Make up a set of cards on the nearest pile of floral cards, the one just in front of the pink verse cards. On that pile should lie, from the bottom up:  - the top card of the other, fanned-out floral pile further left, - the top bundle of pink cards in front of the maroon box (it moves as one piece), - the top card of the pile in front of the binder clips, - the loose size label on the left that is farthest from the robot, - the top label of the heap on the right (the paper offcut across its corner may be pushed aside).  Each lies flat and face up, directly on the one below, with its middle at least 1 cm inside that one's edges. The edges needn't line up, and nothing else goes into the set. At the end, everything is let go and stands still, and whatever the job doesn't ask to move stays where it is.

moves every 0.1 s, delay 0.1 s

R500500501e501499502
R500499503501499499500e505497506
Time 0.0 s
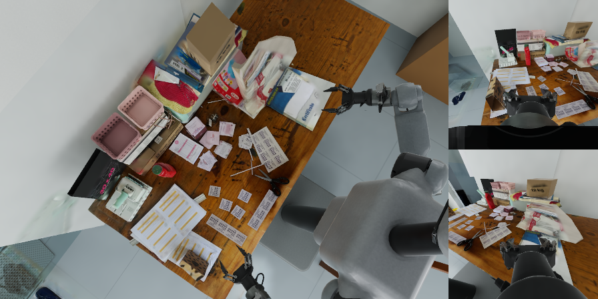C580 R608769348420557516519499598090e692751251 L499773185448560561575498566090e617727105

R499497506501497498500e510493513
R498496509502495497500e514489521
R498495512503494496500e518484527
R497494514503493495500e521479533
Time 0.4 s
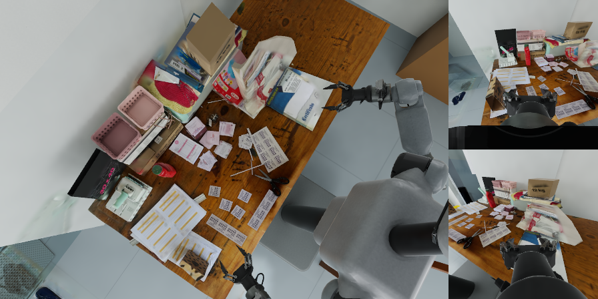C580 R607768350420559514514496599090e696748257 L499773185448560561575498566090e617727105

R495493516504491495500e522474540
R491492517504490494500e521469546
R489493518503489492500e519463551
R485492518504488492500e516458556
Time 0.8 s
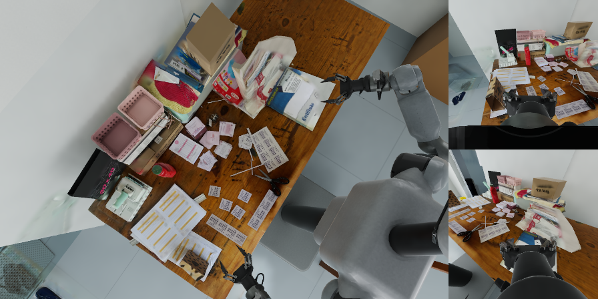C580 R604765357423563507502491600090e704737272 L499773185448560561575498566090e617727105

R482492518504487492500e511453558
R478494515503487491500e504449560
R473496514503487490500e496445563
R468498511503486489500e487443563
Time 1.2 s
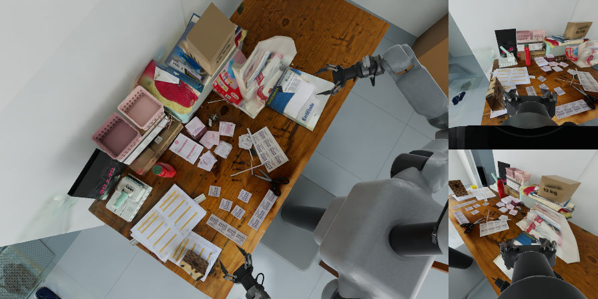C580 R596761363429571498485488598090e707719295 L499773185448560561575498566090e617727105

R464500509503486489500e477442563
R460502506502486489500e468442560
R456506501502486489500e458444557
R453510497502486490500e449447552
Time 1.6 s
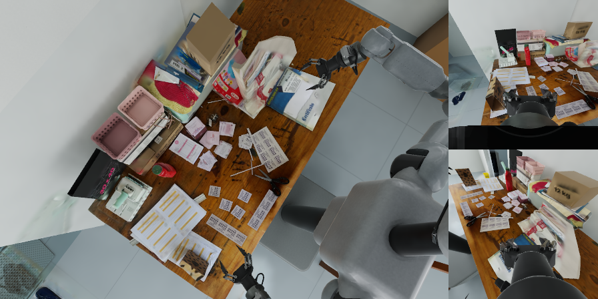C580 R582761367440579488466488593090e698697318 L499773185448560561575498566090e617727105

R450513492502486490500e441451547
R449518488502486489500e433456541
R446520482502486490500e427461535
R446521479502487491500e424466527
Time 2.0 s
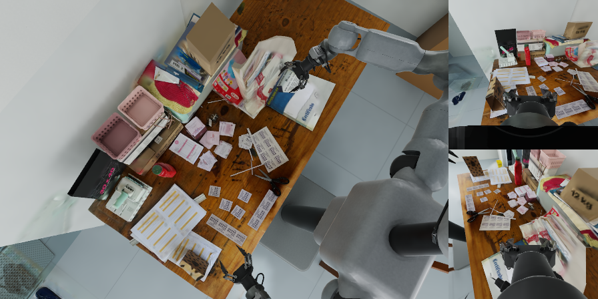C580 R562766364454586480449492585090e675679335 L499773185448560561575498566090e617727105

R446523474502488492500e423473519
R449527469502488492500e423480512
R451528465502488493500e425486506
R454528463502489494500e428490500
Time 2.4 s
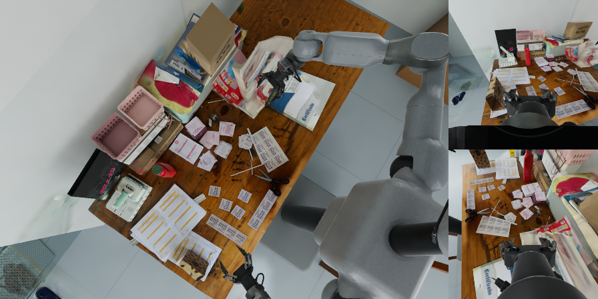C580 R540775354466591476436496576090e646669343 L499773185448560561575498566090e617727105

R458528461501489495500e432494495
R461526461501490496500e438498492
R466525463501492497500e445501490
R471523464501492497500e452502488
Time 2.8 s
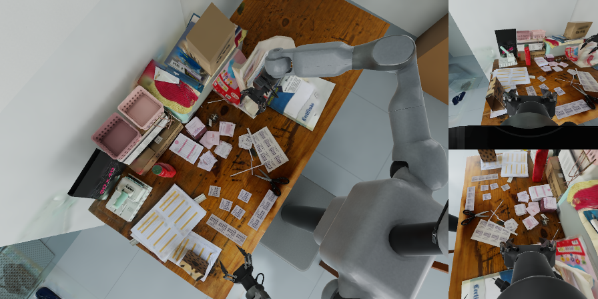C580 R523784339474593473426498567090e621667341 L499773185448560561575498566090e617727105

R477520468501493497500e459504488
R480515473500495498500e468504489
R486512480500496499500e477503492
R492508489e487502495
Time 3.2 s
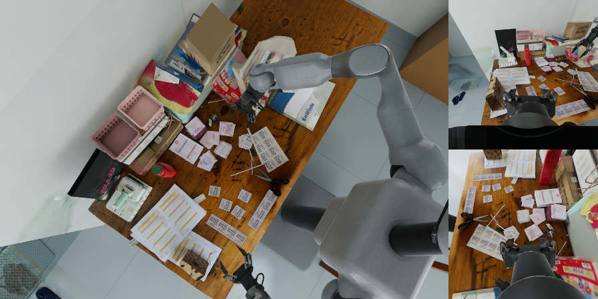C580 R515791329478593472421500562090e607668338 L499773185448560561575498566090e617727105

R498504495e495501498
hold
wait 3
L499500506
L497500513
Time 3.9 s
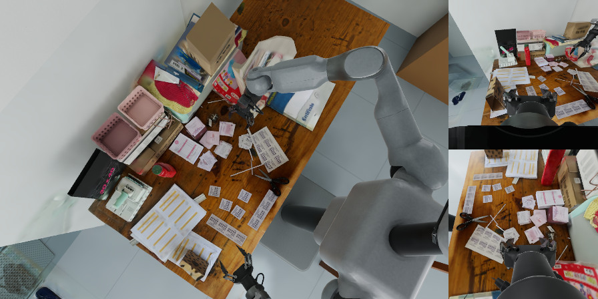C580 R513792326479594472420500560090e604669336 L499774186448560561575498566090e616728105

L494500530
L491501543e464518494
L490504558500501500500e424499469
L490510565498502498500
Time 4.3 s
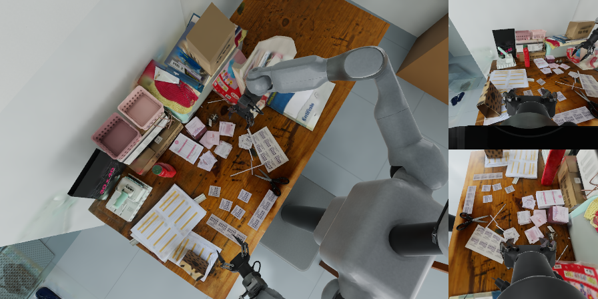C580 R513792326479594472420500560090e604669336 L495774198447560560574499567090e603732104

L493519568493504494500e353482479
L491522565489504492500e344483510
L488525562485504491495e348482543
L484528562482503490495e361480570
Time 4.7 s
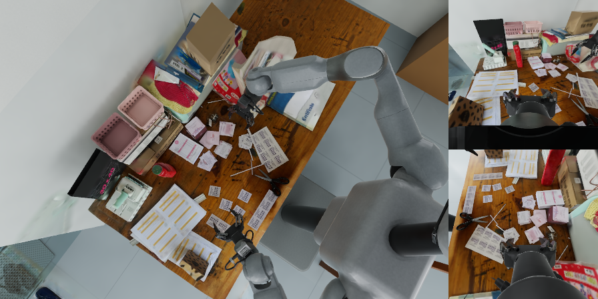C580 R513793326479594472420500560090e604669336 L492780225455569556576496565089e553727100

L480533564479503488492e369473592
L475537567475503487495e371455613
L470541571473503488500e383448630
L463542574472503489500e398436644
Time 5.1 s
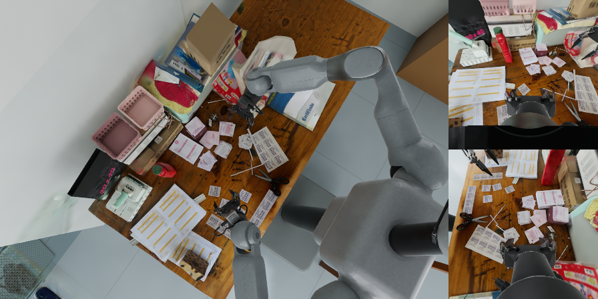C580 R513793326479594472420500560090e604669336 L493790246470583548578492563081e518724125

L456540572475502494500e424438642
L450535568480501499500e453444632
L456525554490499503500e485471592
L471524539496498502500
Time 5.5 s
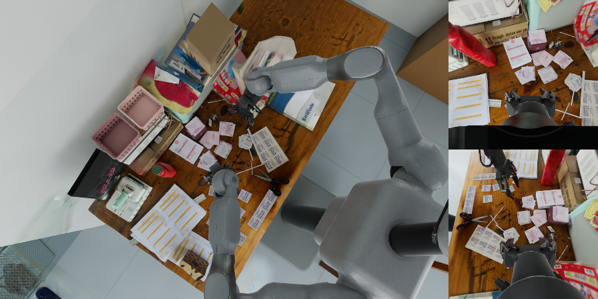C580 R513793326479594472420500560090e604669336 L487804272483594528580497560081e495708168

L485518525
L492510516
L495506505e499490513
L499503501e498489507
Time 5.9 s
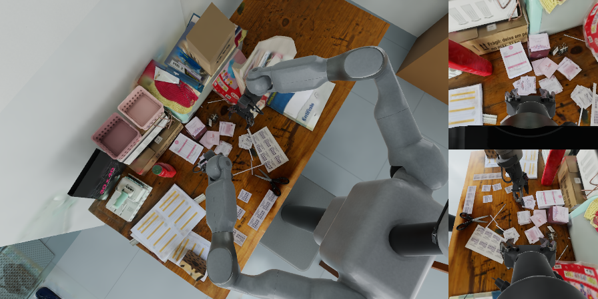C580 R513793326479594472420500560090e604669336 L480811285481595524579500561081e496708185

L497499499
hold
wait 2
L496501504
L493502508
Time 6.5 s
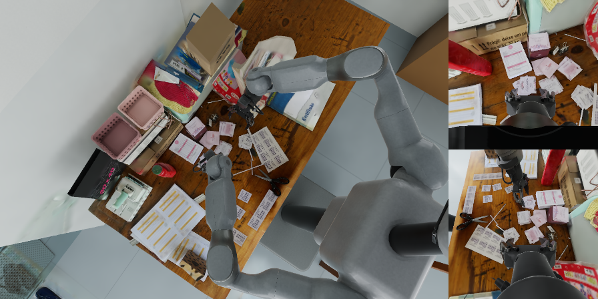C580 R513793326479594472420500560090e604669336 L479811285481595524579501561081e496706187

L491509508500499500500
L491515507e503491520
L495516502e501488518
L494509499
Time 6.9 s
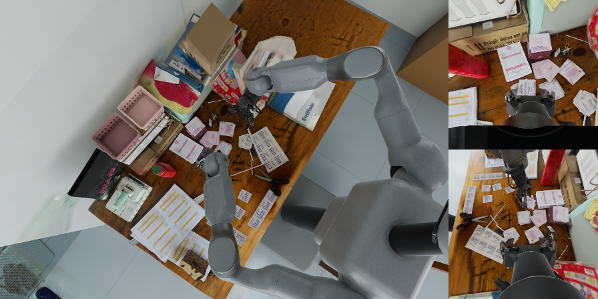C580 R513793326479594472420500560090e604669336 L477815288481595525579499562081e497705192

L497506499
L500506501
L501506500e500490509
L501506499e500487510
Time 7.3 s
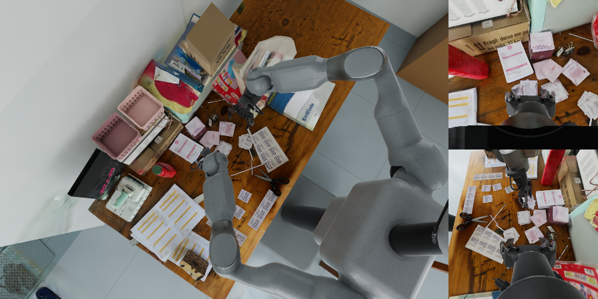C580 R513793326479594472420500560090e604669336 L476818288481595524578500562081e497703194

L498502498499500501492
L498501498499500501492
L498500498500500500487
L500500498500500500491e500490505
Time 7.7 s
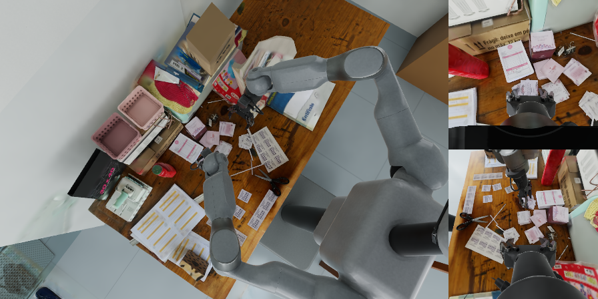C580 R513793326479594472420500560090e604669336 L475818288480595524578501562074e497700196

L500501498500500500487e500489506
L501502499499501500491
L503498500500501500494
L503495500
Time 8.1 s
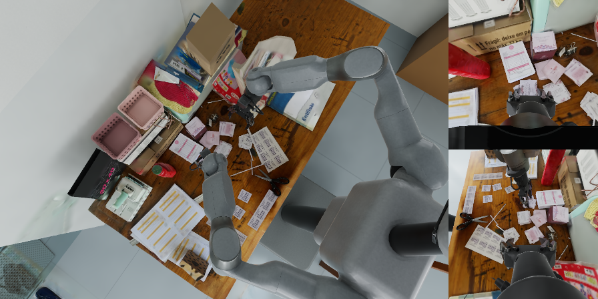C580 R513793326479594472420500560090e604669336 L474817288480595524578501562063e497697198

L503490500
L500486500e498484502
L502487501500500499506e499483504
L503489502
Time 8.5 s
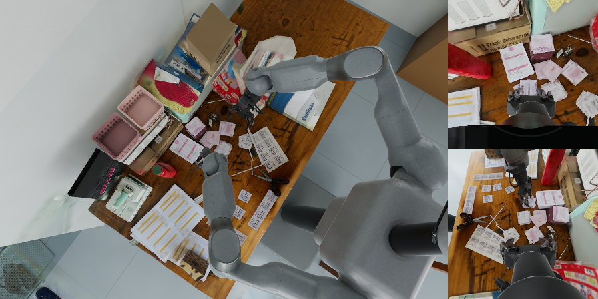C580 R513793326479594472420500560090e604669336 L475813288480595524578501562063e496693197

L504495501
L503499501
hold
hold
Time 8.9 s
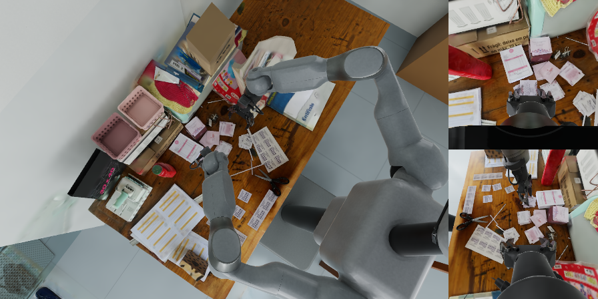C580 R513793326479594472420500560090e604669336 L476811288480595524578500562063e496691198

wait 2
L507499503
L512498506
L523496513500491500500
L530495517500481500500
L540500522500476499500
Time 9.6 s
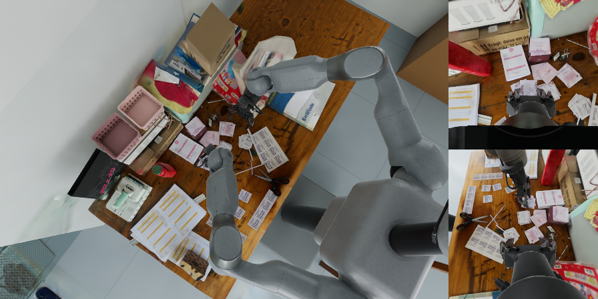C580 R513793326479594472420500560090e604669336 L481810291477595521571502570063e498692201

L540504521500472500500
L532510517501483500500e515539513
L523515513501495499500e512540503
L511516503500497498500
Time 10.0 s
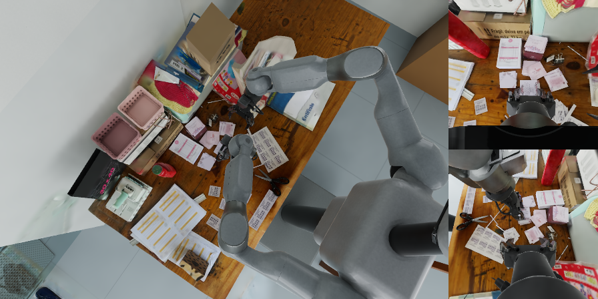C580 R513793326479594472420500560090e604669336 L495812299471595515549501587063e503701209

L502510502
L498506501
L498505500e503514495
L500503500e502513495
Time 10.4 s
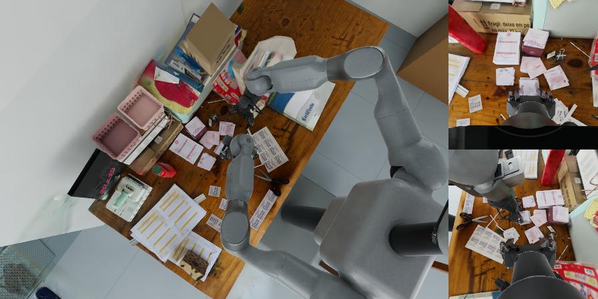C580 R513793326479594472420500560090e604669336 L497816300472595514548501588063e505707209

L501502499
L497500499
L497500499
L497500498
L498500499
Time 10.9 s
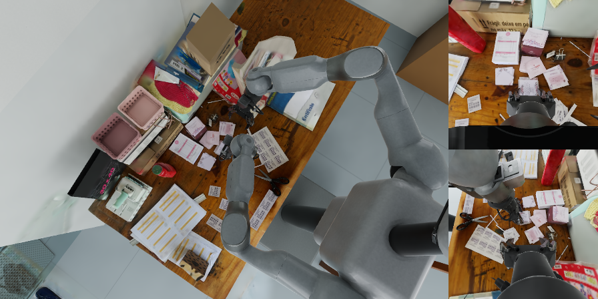C580 R513793326479594472420500560090e604669336 L497816300472595514547501588063e505710208

hold
hold
hold
L500500500500500500517
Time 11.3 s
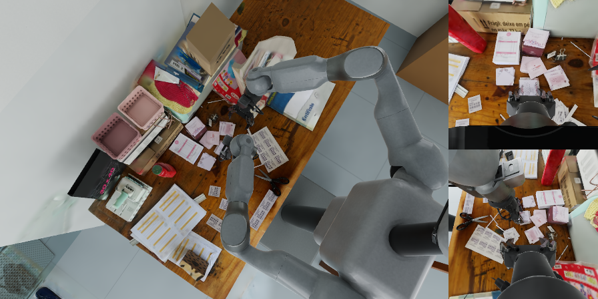C580 R513793326479594472420500560090e604669336 L497816299472595514547501588063e505710208

L500500500500500500517
L501498500500500500512
L501495500
L498487491
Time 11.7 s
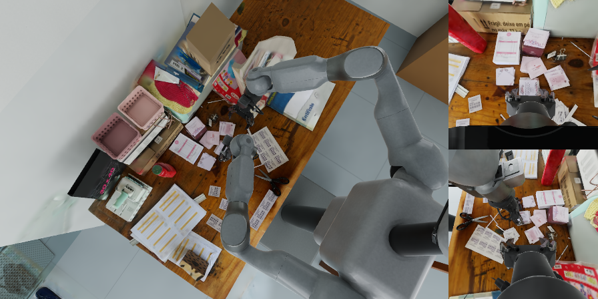C580 R513793326479594472420500560090e604669336 L497816299472595514547501588079e505710207

L495480482e487498475
R493501496 L490481463500510500500e479496451
R486502493 L493485451501521499500
R476508488500511500500 L492492450500532499500
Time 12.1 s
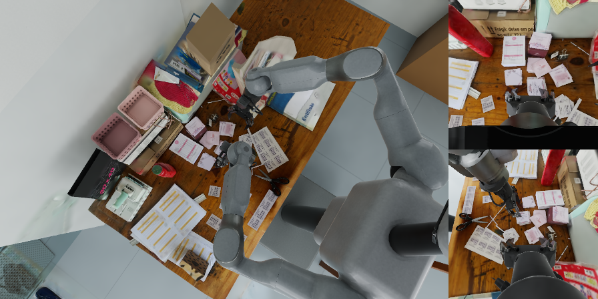C580 R512793325479594472420500560090e603669336 L493809288473595516556501583079e499707195

R470514486500522499500 L496495459500540499500
R476517484500530499500 L497498462500541499493
R480517485500536499500 L495500462500540499493
R485517485499538498500 L495501461499540499493
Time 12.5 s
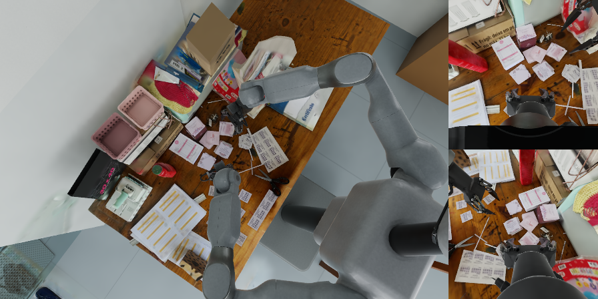C580 R500798322471594483448499586090e598674334 L490808272488595529592500539076e492697173

R486518486499539498500e488518494 L491502457498541500500e496456486
R484521484499534499500e477514487 L488505448498532500500e498461483
R481523484500529499500 L483506442499523500500
R483521485500515499500 L489505455499511500500
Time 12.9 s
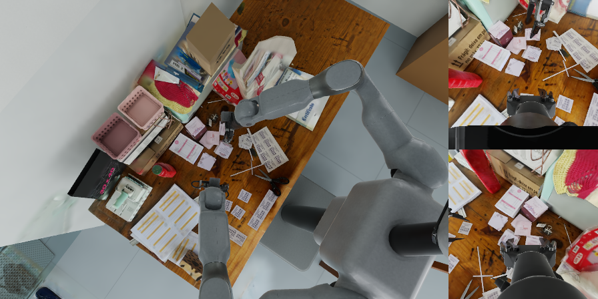C580 R493805319467595500501500600090e593682332 L486809255504595531599500488071e491683166

R486516487499503499500e475502483 L495503473
R492508495e483494488 L502500491
R496501502 L501500497e500495501
R497498502 L502499501e500495504
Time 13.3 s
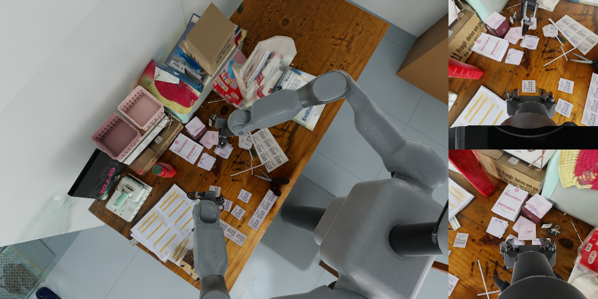C580 R489811315469595502508501600090e585685327 L483810245505595530599500483071e491680160

R498498501
R499498500
R499498501
hold
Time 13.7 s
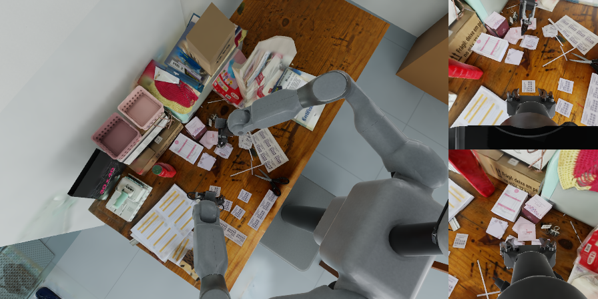C580 R489811315469595502508501600090e585684327 L483810245506595530598500483071e491679160

hold
hold
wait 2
R497502501
R493505502
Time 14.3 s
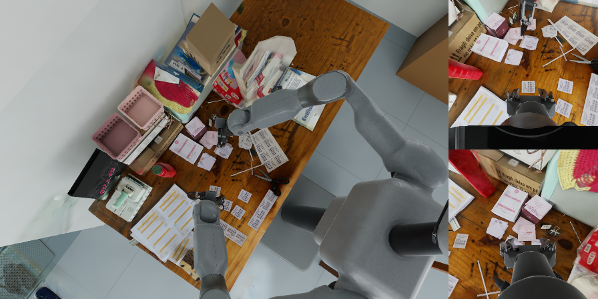C580 R488810316468595502509501600090e585684326 L483810246506595530598500482071e491679161

R493512501
R494518499e484502487
R498517498e485499487
R500511500
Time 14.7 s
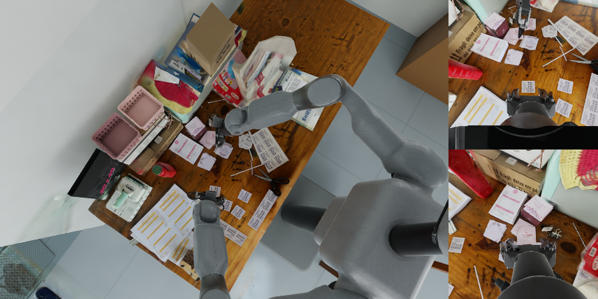C580 R486815316468595502509501600090e582686324 L483810246506595530598500482071e491679161

R499506500
R500507500
R501508498
R501507498e494497494
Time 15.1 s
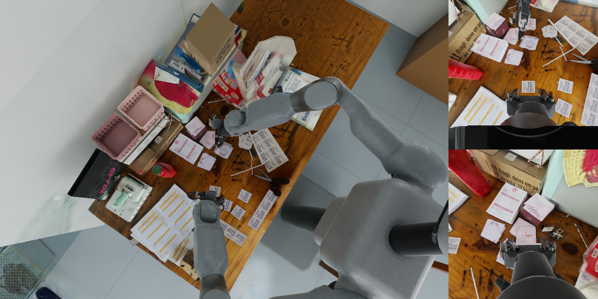C580 R485817317468595502509501600090e579686322 L483810246506595530598500482071e491679161

R501504498500500500490e494494494
R500499500501500500490
R499497500501500500486
R499499499500499500491
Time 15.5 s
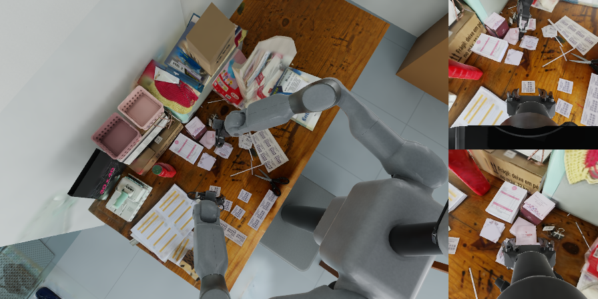C580 R486818317468595503509500600080e578685321 L483810246506595530598500482071e491679161

R500499498500499500487
R500500500501500500491
R500496500500500500495
R500493499e498490498
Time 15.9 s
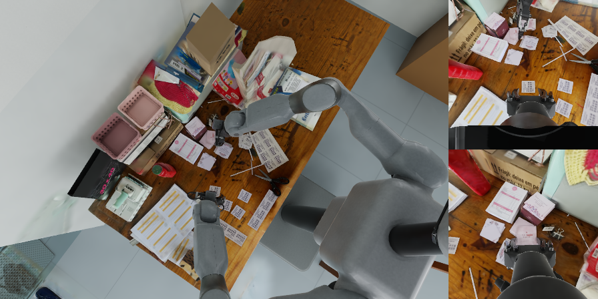C580 R486818316468595503509500600070e578684320 L483810246506595530598500482071e491679161

R500488499e498485498
R500485500
R500486497501500500506
R502490498
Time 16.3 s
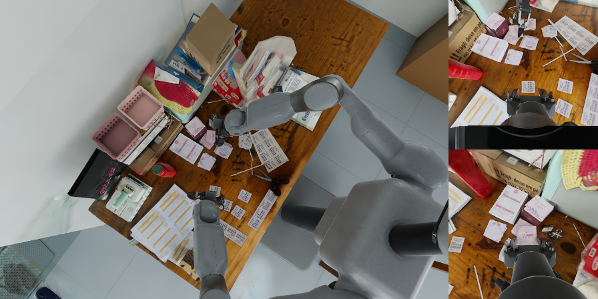C580 R486813316468595502509500600070e578680320 L483810246506595530598500482071e491679161

R502495498
R501498500
hold
hold
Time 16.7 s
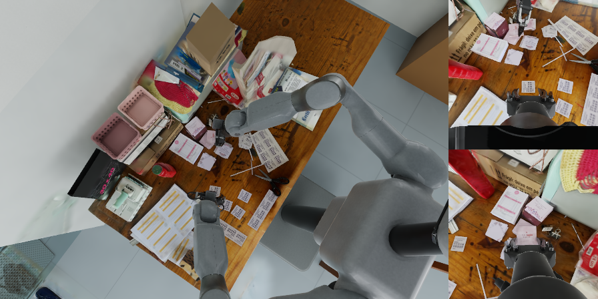C580 R486811315468595503509500600070e578678321 L483810246506595530598500482071e491679161

R504498496
R507496491
R513496482499509501500
R517496477500519501500
R523501470499525500500
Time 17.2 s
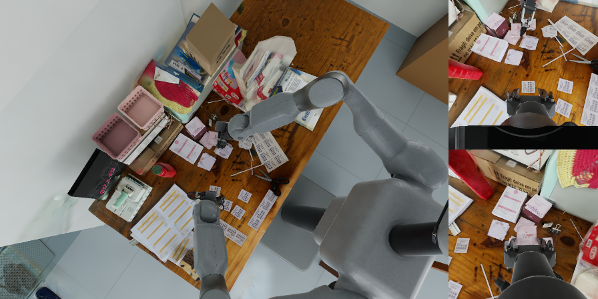C580 R490810312468595507520499598070e579677322 L483810246506595530598500482071e491679161

R522503467498528500500
R520512471498517499500
R516519474499504499500e505529505
R510517486e508530507
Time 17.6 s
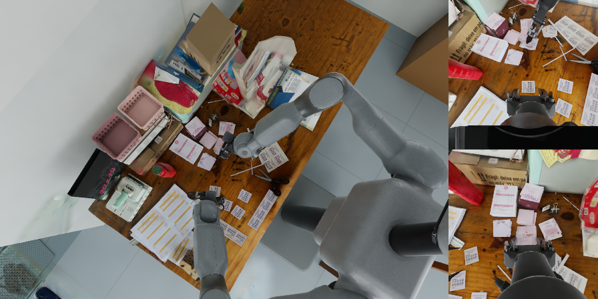C580 R497812302471594516548500588070e580680322 L483810246506595530598500482071e491679161

R506515492
R502508500
R500505501
R500503500e505512503
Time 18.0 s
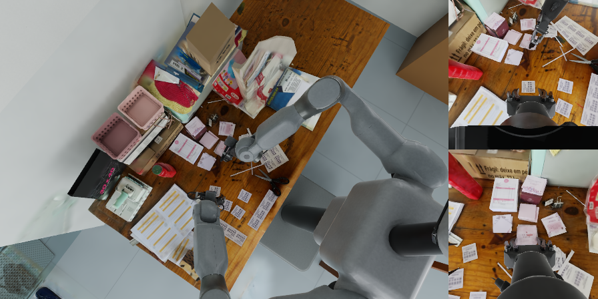C580 R499816299472595515548500588070e581687324 L483810246506595530598500482071e491679161

R500502499e505511503
R502503499
R501502500
hold
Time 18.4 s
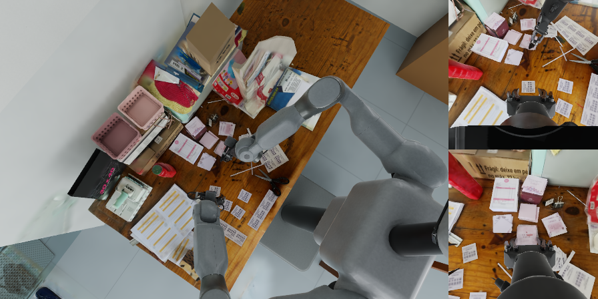C580 R499816299472595515548501588070e582689324 L483810246506595530598500482071e491679161

hold
hold
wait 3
R500500500500500500517
R500500500500500500517
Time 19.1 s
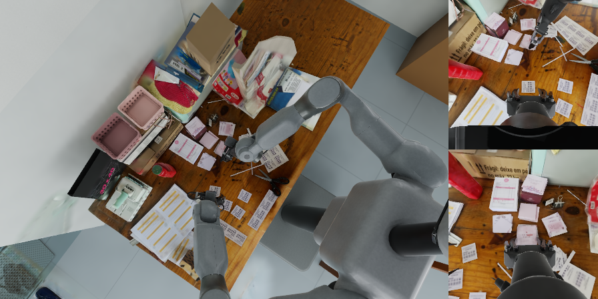C580 R499817299472595515548501588072e583690324 L483810246506595530598500482071e491679161

R500497500500500500512
R501495500e506505504
R501486507e511500508
R502481512
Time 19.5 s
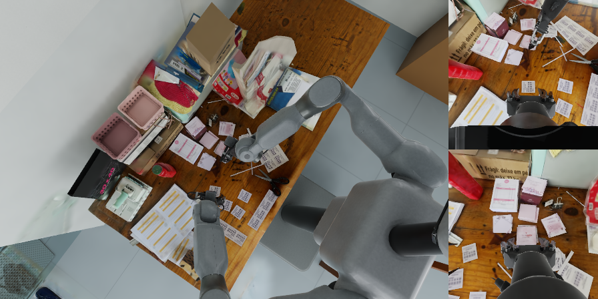C580 R499816299472595516548500588086e583690325 L483810246506595530598500482071e491679161

R501481521500487500500
R500483524500474501500
R503490528501468501500
R505494524501465500500
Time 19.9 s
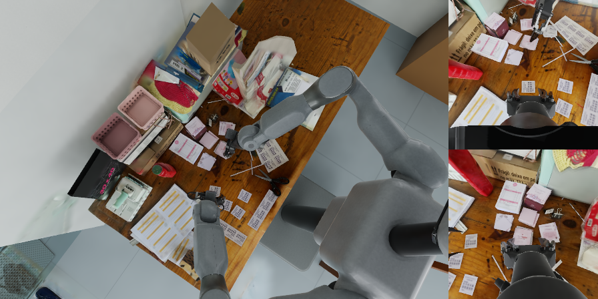C580 R499810304469595508528501596086e589685330 L483810246506595530598500482071e491679161

R504496523502465500500e502471500
R502496522502465500500e493469493
R501496522503463500495
R500497519502464500495
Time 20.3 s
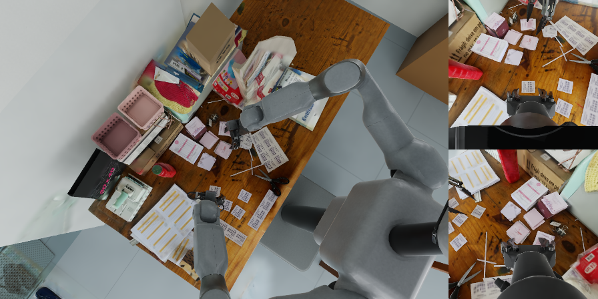C580 R501809310469595490474501597086e592675331 L483810246506595530598500482071e491679161

R501500519502464500495
R501500519502463500500
R501501520502463500500
R501503520502463500500
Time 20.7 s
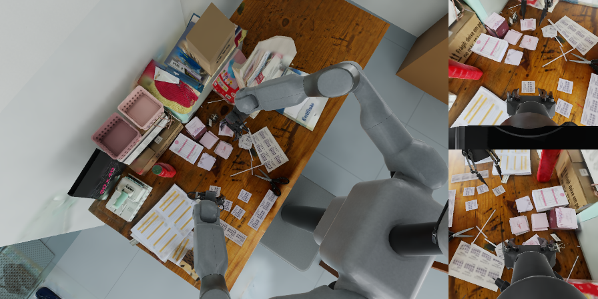C580 R502807317479594474422500563080e586674327 L483810246506595530598500482071e491679161

R502506523502469500500
R502507526501475500500
R503507523501487499500
R501507520501497499500
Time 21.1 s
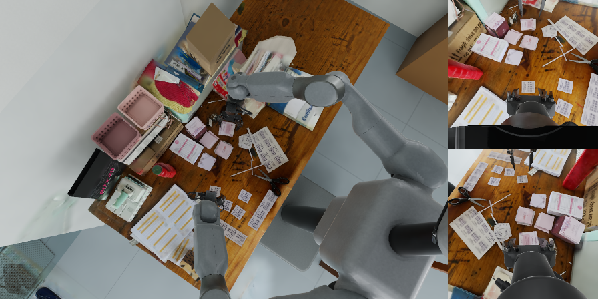C580 R503809326490595469403499526080e580682323 L483810246506595530598500482071e491679161

R501504508
R499502501
R499500497
R499499497
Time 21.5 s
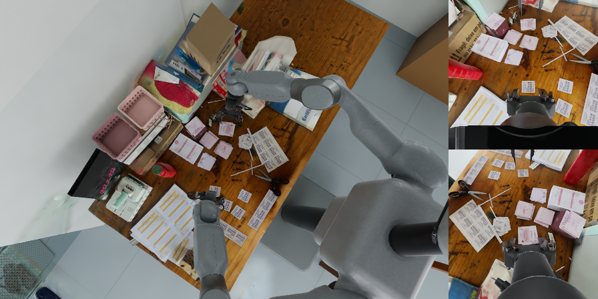C580 R504810330492595469403499525080e579685322 L483810246506595530598500482071e491679161

R499499497
R499500497
R499500498
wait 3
R499502495
R498504492
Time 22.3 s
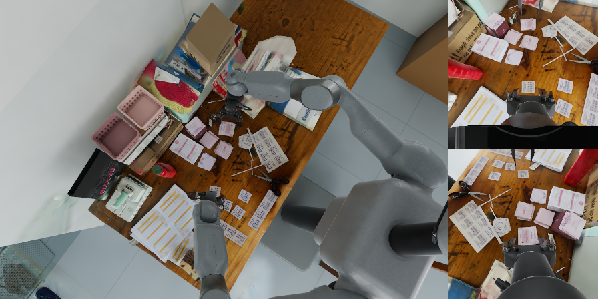C580 R503810330492595469403499524080e579686321 L483810246506595530598500482071e491679161

R498510491
R499516492
R500516495
R501512498
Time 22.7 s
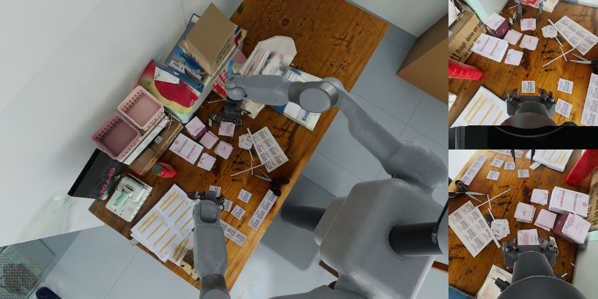C580 R503814326492595469403499524080e578688320 L483810246506595530598500482071e491679161

R500507501
R499506501
R499505501e504507503
R500505500e504506503
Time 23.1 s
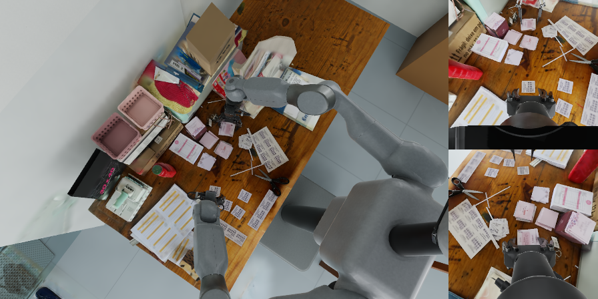C580 R502817326492595469403499524080e577691320 L483810246506595530598500482071e491679161

R500502501500501501493
R501501503501500500493
R501501503501500500488
R502501502500500499491
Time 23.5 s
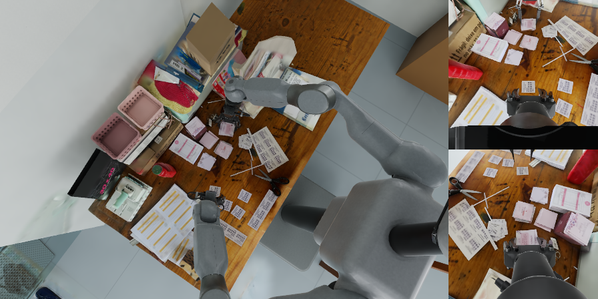C580 R501817326490595469403498524074e578692320 L483810246506595530598500482071e491679161

R502501502500500499487
R502502501500500500491
R503499500500500500494
R503495500500500500495
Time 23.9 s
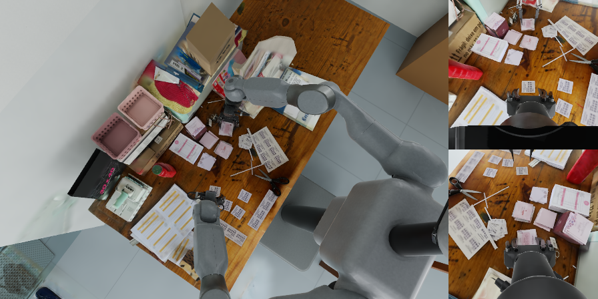C580 R501817326491595469403498524064e578692320 L483810246506595530598500482071e491679161

R502489501501500499495
R499484504501500500505
R498484503e508492508
R499488502e508494508
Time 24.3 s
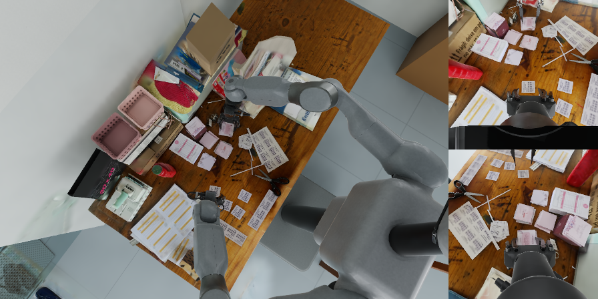C580 R502814325492595469403499523064e579688321 L483810246506595530598500482071e491679161

R498492499
R499495502
R499497504
R499498504
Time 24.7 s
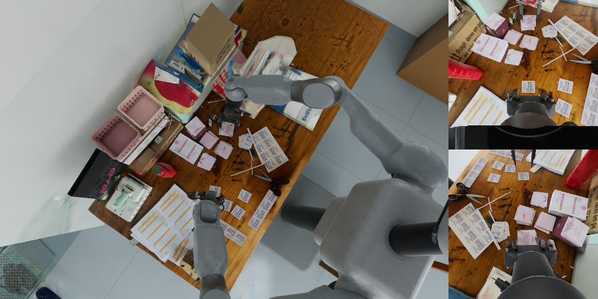C580 R502812325491595469403499523064e580687323 L483810246506595530598500482071e491679161

R499498504
R499498503
R499498503
R499498502
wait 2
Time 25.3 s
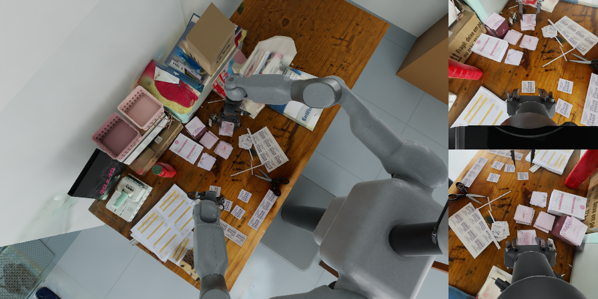C580 R502811325491595469403499524064e580687323 L483810246506595530598500482071e491679161

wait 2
R499499494
R498498488
R495496472500505500500
R492495460500510500500
R491496446499514500500
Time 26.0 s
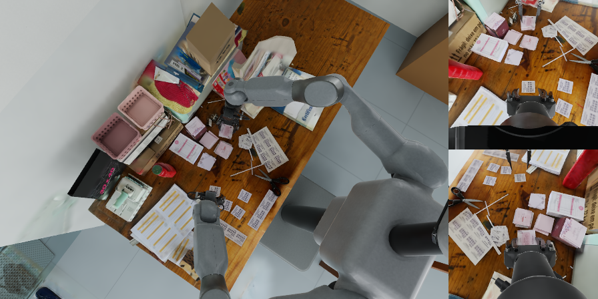C580 R500811319489595471405499530064e581684323 L483810246506595530598500482071e491679161

R491499443499518500500
R495506452498510500500
R498512465e497512497
R499514483e498515498
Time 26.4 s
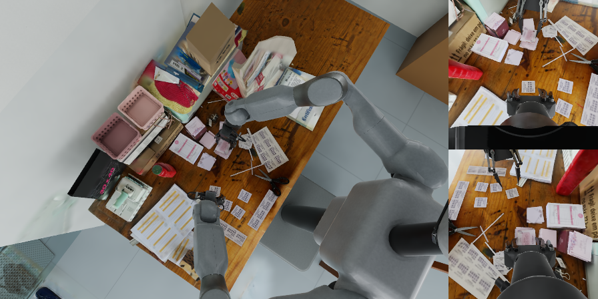C580 R496811302484595473412498547064e580680323 L483810246506595530598500482071e491679161

R501513489
R500509497
R500506497
R500504497
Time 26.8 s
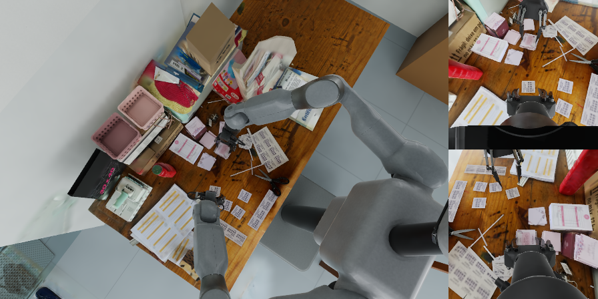C580 R496815299484595473412499547064e580684322 L483810246506595530598500482071e491679161

R500503497
R500502497
R500502496
R500502496
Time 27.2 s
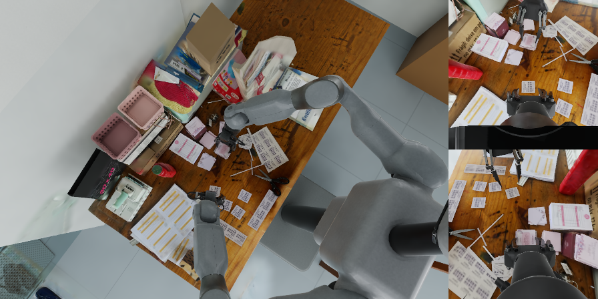C580 R496815299484595473412499547064e580684322 L483810246506595530598500482071e491679161

R500501497
hold
hold
hold
R501500500500500500516 L501503503
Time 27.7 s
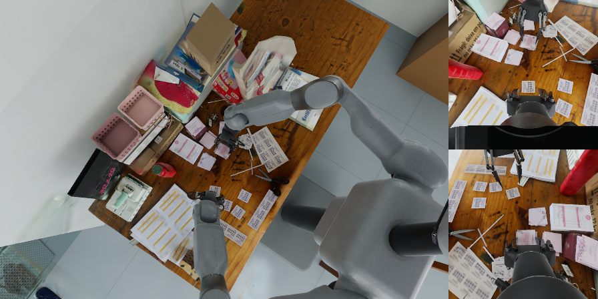C580 R496815298484595472412499547064e580684322 L483810246506595530598500482071e491679161

R501500500500500500516 L502505507
R500497500500500500512 L502511507
R500495501 L500515506e499504516
R507485504 L499515502e499502515
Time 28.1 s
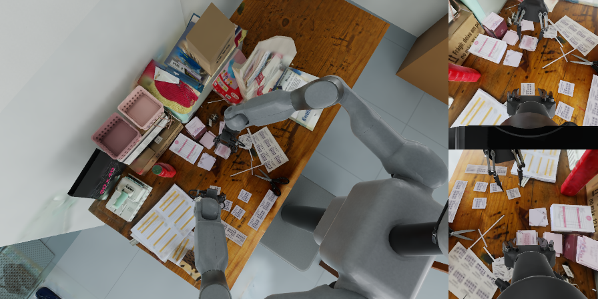C580 R496815298484595472412499547079e580683323 L485813248506595531598500482071e491680163

R515477507 L497511499
R535479516504495499491 L497508498
R554485522507489498491 L499506499
R561496521507489498490e534477521 L499504500
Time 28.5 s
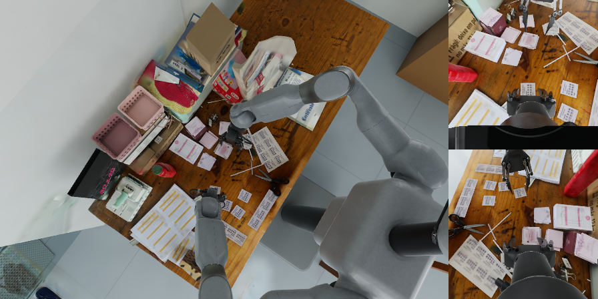C580 R506809300487596475409498541075e586676327 L485817248506595530598500482071e491681167

R558502520506491498495e532484518 L498504500e500497507
R543505513502496498500 L498503500e500496508
R525503509 L496502499
R510501506 L497501499500500500493
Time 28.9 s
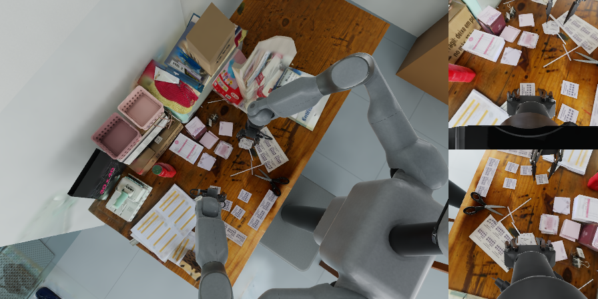C580 R526810306492598479405498531068e596670333 L485818249506595530598499482071e491681169

R504500503 L498500499500500500493
R500499502 L499500499500500500488
R500499502 L500500499500500500491
R500499502 L500500498500500500487e500494506
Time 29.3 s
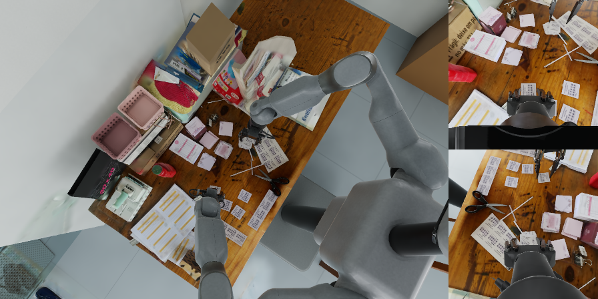C580 R527810307492597479405498531068e598670334 L484818249506595531598500482061e491680169

L500500498500500500491e500493507
L501497498499500500495
L501494499
L500488501
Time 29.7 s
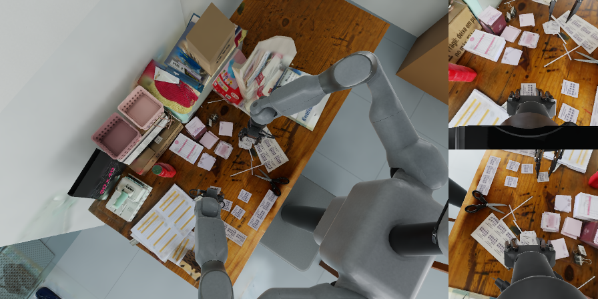C580 R527810307491597479405498531068e598670334 L485817248506595530598499482054e491679171

L498484502
L498485504501499500506
L499488505
L500493503
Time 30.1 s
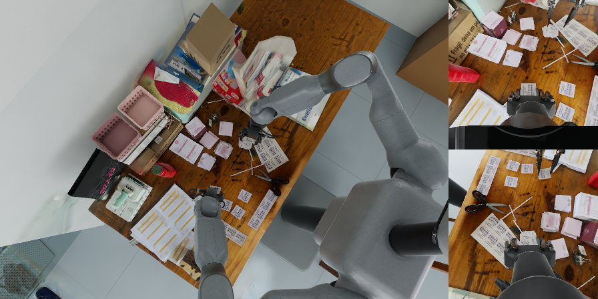C580 R527810307491597479405498531068e598670334 L484813249506595530598499482054e491676169

L499496502e501493504
L499498501e501494505
L498498502
L498498502
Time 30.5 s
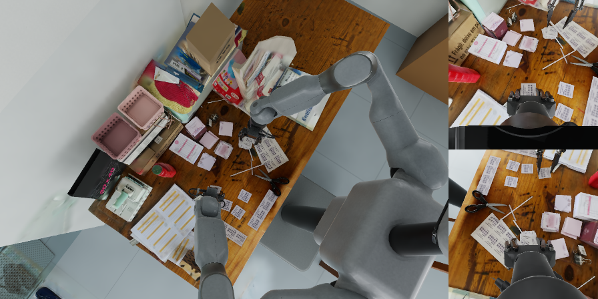C580 R527810307491597479405498531068e598670334 L485812249506595530598499483054e491674170

L498498502
L499498501
hold
hold
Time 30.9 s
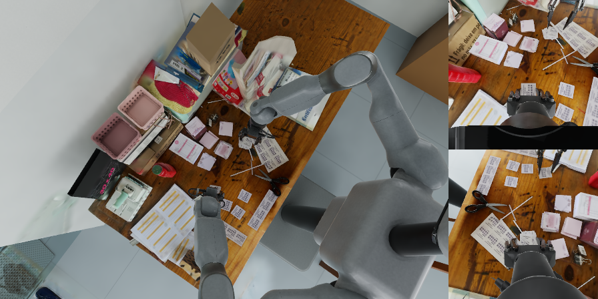C580 R527810307491597479405498531068e598670334 L484811249506595531599499483054e491674171

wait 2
L502499509
L503498517
L507496536500504500500
L509496550500507500500
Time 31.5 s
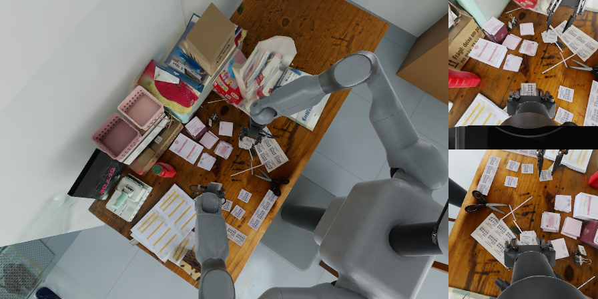C580 R527810307491597479405498531068e598670334 L486811255507595531598499482054e492674176

L513495566500515500500
L511496570500521501500
L509498573501517501500
L507501570500512501500e520531551
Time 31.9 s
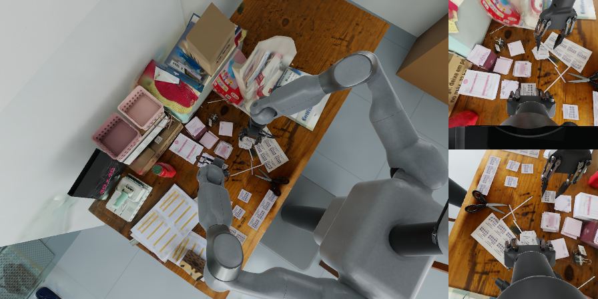C580 R527810307491597479405498531068e598670334 L493809281514595528591499459054e496678197

L504507553500506501500e516535535
L503511540
L498512517
L498510505
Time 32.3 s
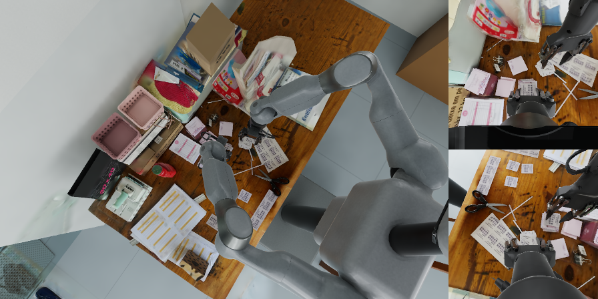C580 R527810307491597479405498531068e598670334 L497812301516595527587499451054e502688212

L495507498e498512495
L498505498e498511494
L500502499
L498501499
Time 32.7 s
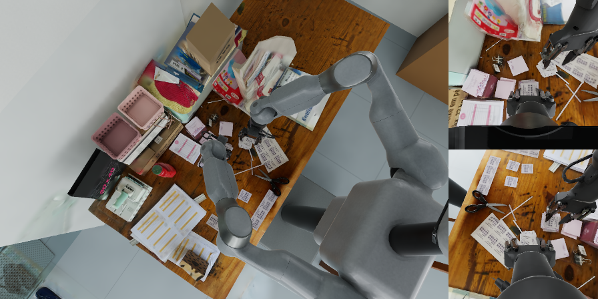C580 R527810307491597479405498531068e598670334 L496814302516595527587500451054e503692213

L498501498
L498501498
L498501498
L499501498
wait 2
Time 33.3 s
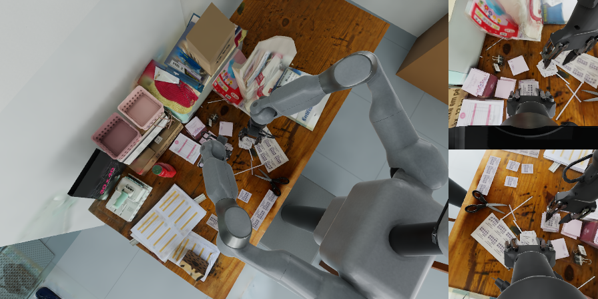C580 R527810307491597479405498531068e598670334 L496814301516595527588499452054e503692212

hold
hold
R499503497 L500500500500500500517
R498506495 L500500500500500500517
R498513493 L500498500500500500512
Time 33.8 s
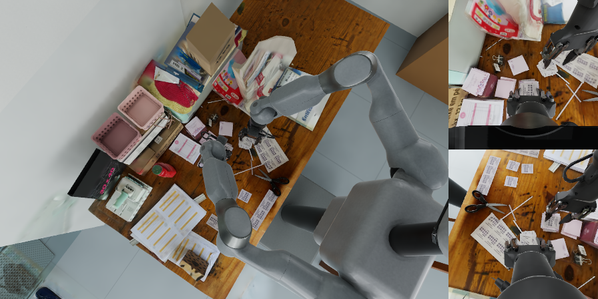C580 R527810307491598480405498531068e597670334 L496814301516595527588499452063e503692212

R498517493 L500495500
R499516495 L499485496
R499512497 L498475493e489486482
R498508498 L496466476e481477464
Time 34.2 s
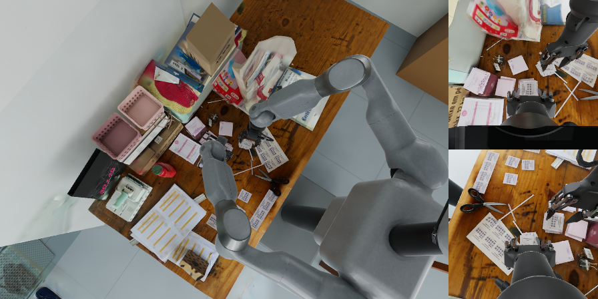C580 R527816306492598480405498531068e595673333 L495811300515595526588499452070e501689209

R499507498 L498462460
R499506498 L495464446
R499505498 L497469440
R498503499501500500492 L498478442
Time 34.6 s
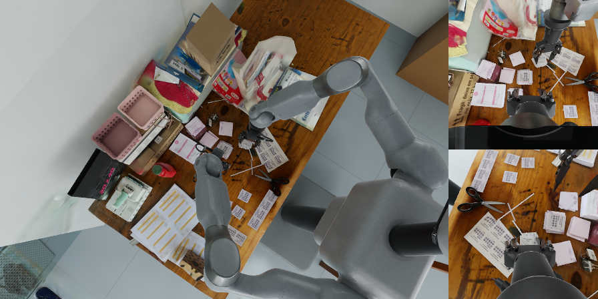C580 R527818306492597479405498531068e595675333 L492797282515595527588500453070e494678190

R497502499501500500492 L498483449
R498502498500500500488 L500489466
R499502498500499500492 L500494479
R500502498500499500488 L503497491
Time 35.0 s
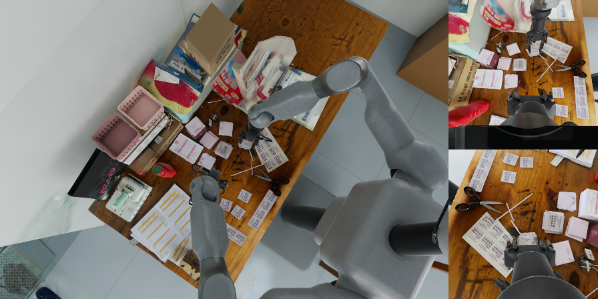C580 R526817306491598480405497532057e594675332 L489791264515595527588500452070e492671173

R501502498500500500491 L501499497
R502500497500500500494 L502499501e502489507
R502498497500500500495 Le502487509
R495498497500500499495
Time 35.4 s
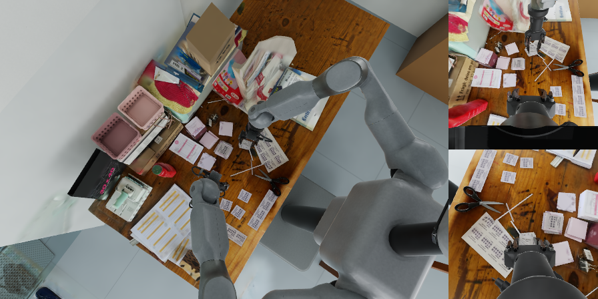C580 R526817306491598480405497531052e594675332 L490791262516595527588499452070e492669172

R486498498500500500505
R480495496
R482494493
R483491494 Le502489508
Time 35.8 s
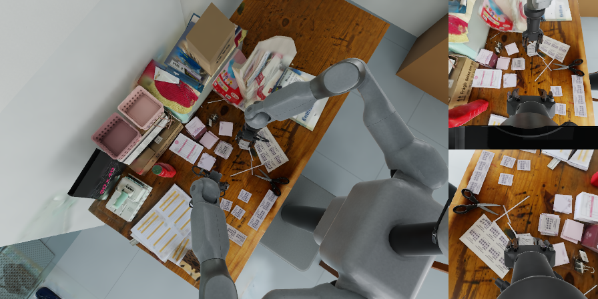C580 R521816305491598480405497531052e592675331 L490790262515595527588499452070e492667173

R485489494 Le503488509
R490493497 L498499500
R494497498
R498499499
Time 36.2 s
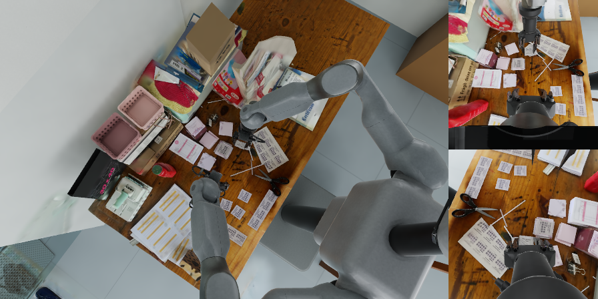C580 R517813304491598480405497531052e590674329 L490790262515595527588499452070e493665175

R498499498
R498500498
hold
hold
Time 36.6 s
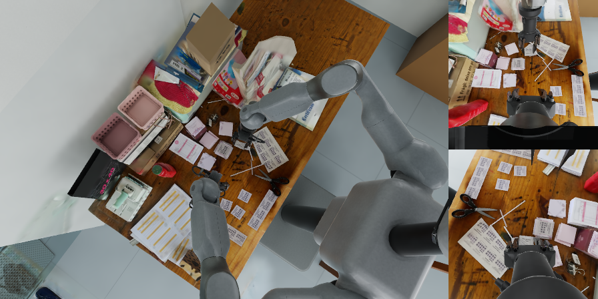C580 R517813304491598480405497531052e589674329 L490790262516595527588499452070e493665175

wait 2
R492498497
R484495494
R464492487500507500500
R449492482500514500500
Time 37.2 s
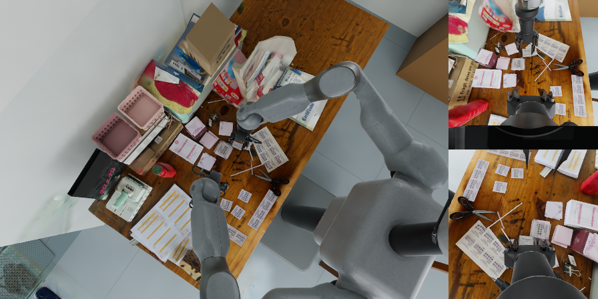C580 R512811303490598481406497534052e586675327 L490790262516595527588499452070e493665175

R452500480500509500500
R463511482499503500500
R483515491
R496512495
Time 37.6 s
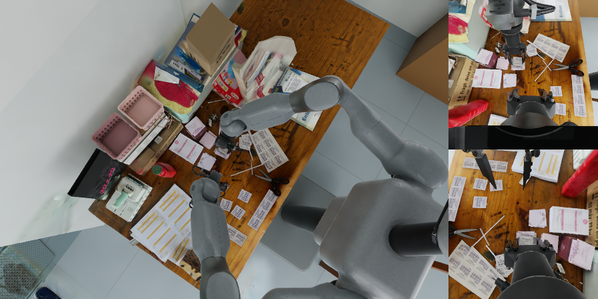C580 R495812297488598481410497544052e577680319 L490790262516595527588499452070e493665175

R501508499e503511503
R500505500e504511504
R501503500
R502502502
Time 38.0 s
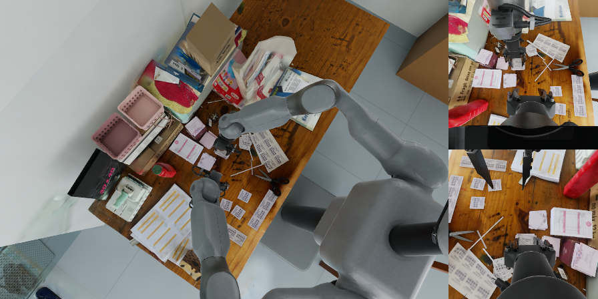C580 R494814296488597481410498544052e576684319 L490790262516595527588499452070e493665175

R502501502
R502501502
R502501501
hold
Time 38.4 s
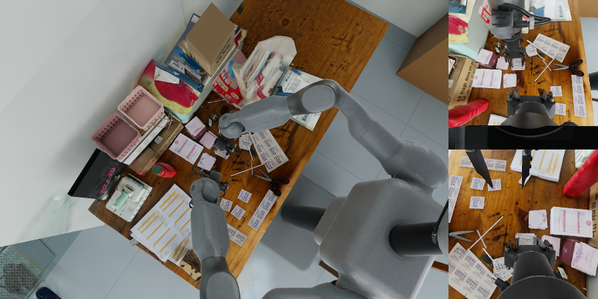C580 R494814296488597481410498544052e577685319 L490790262516595527588499452070e493665175

hold
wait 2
R500500500501500500516
R500500500501500500516
R500497500500500500511
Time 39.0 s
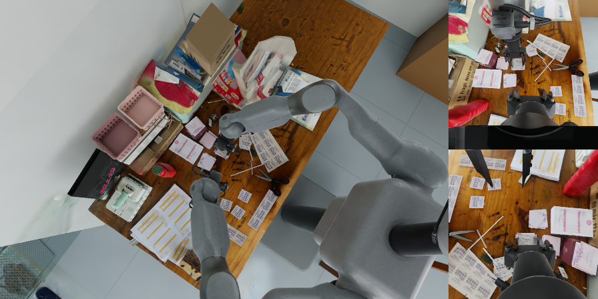C580 R494815296488598482410497544060e577685319 L490790262516595527588499452070e493665175

R499495500
R500485502
R501477503e509489509
R509465509e519479517
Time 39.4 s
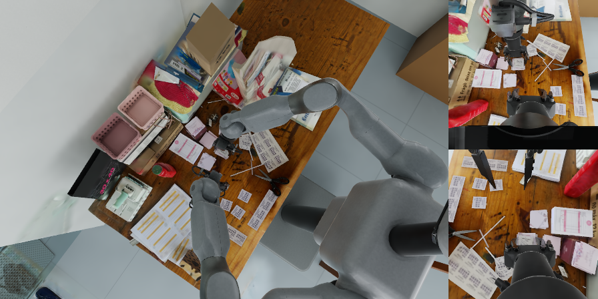C580 R495812296489598482410498544067e578682321 L490790262516595527588499452070e493665175

R518458513
R524462520
R526470522
R522483518
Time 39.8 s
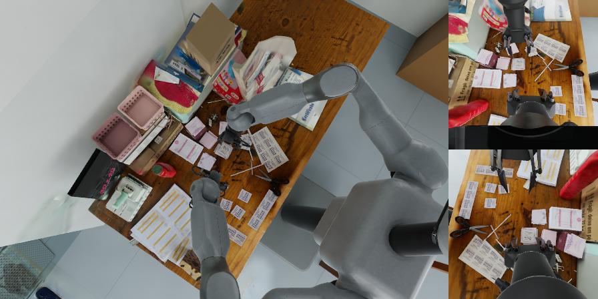C580 R503798300488598481410498544067e587673327 L490790262516595527588499452070e493665175

R514489512
R506495506
R502497503
hold
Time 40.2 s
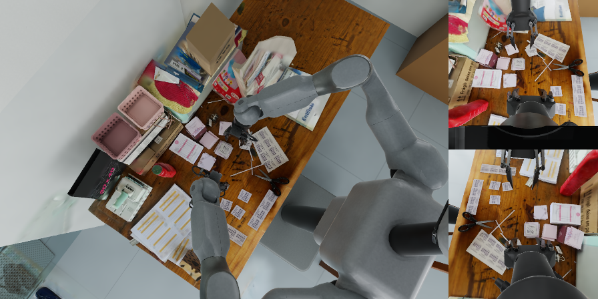C580 R508795304488598481410498544067e593670331 L490790262516595527588499452070e493665175

R499499501
R499499502
R499499502
R499499502
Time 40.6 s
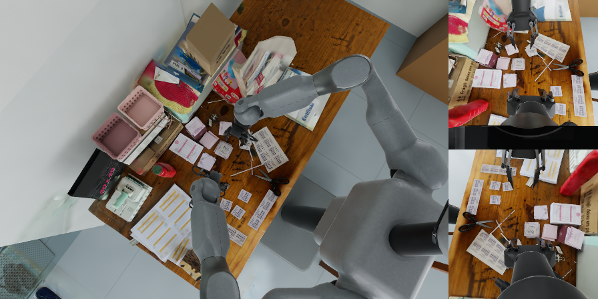C580 R508795304488598481410498544067e593670331 L490790262516595527588499452070e493665175

hold
hold
hold
hold
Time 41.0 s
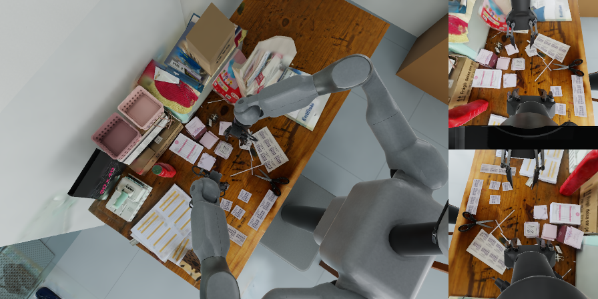C580 R508795304488598481410498544067e593669331 L490790262516595527588499452070e493665175

hold
hold
hold
hold
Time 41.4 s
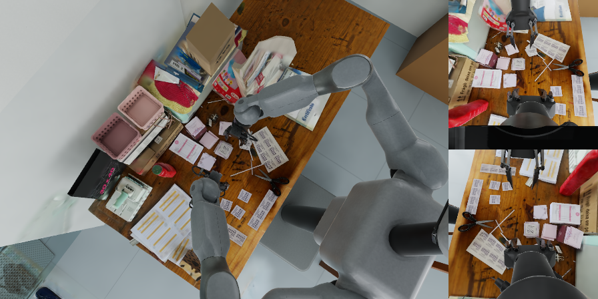C580 R508794304488598482410498544067e593669331 L490790262516595527588499452070e493665175

done
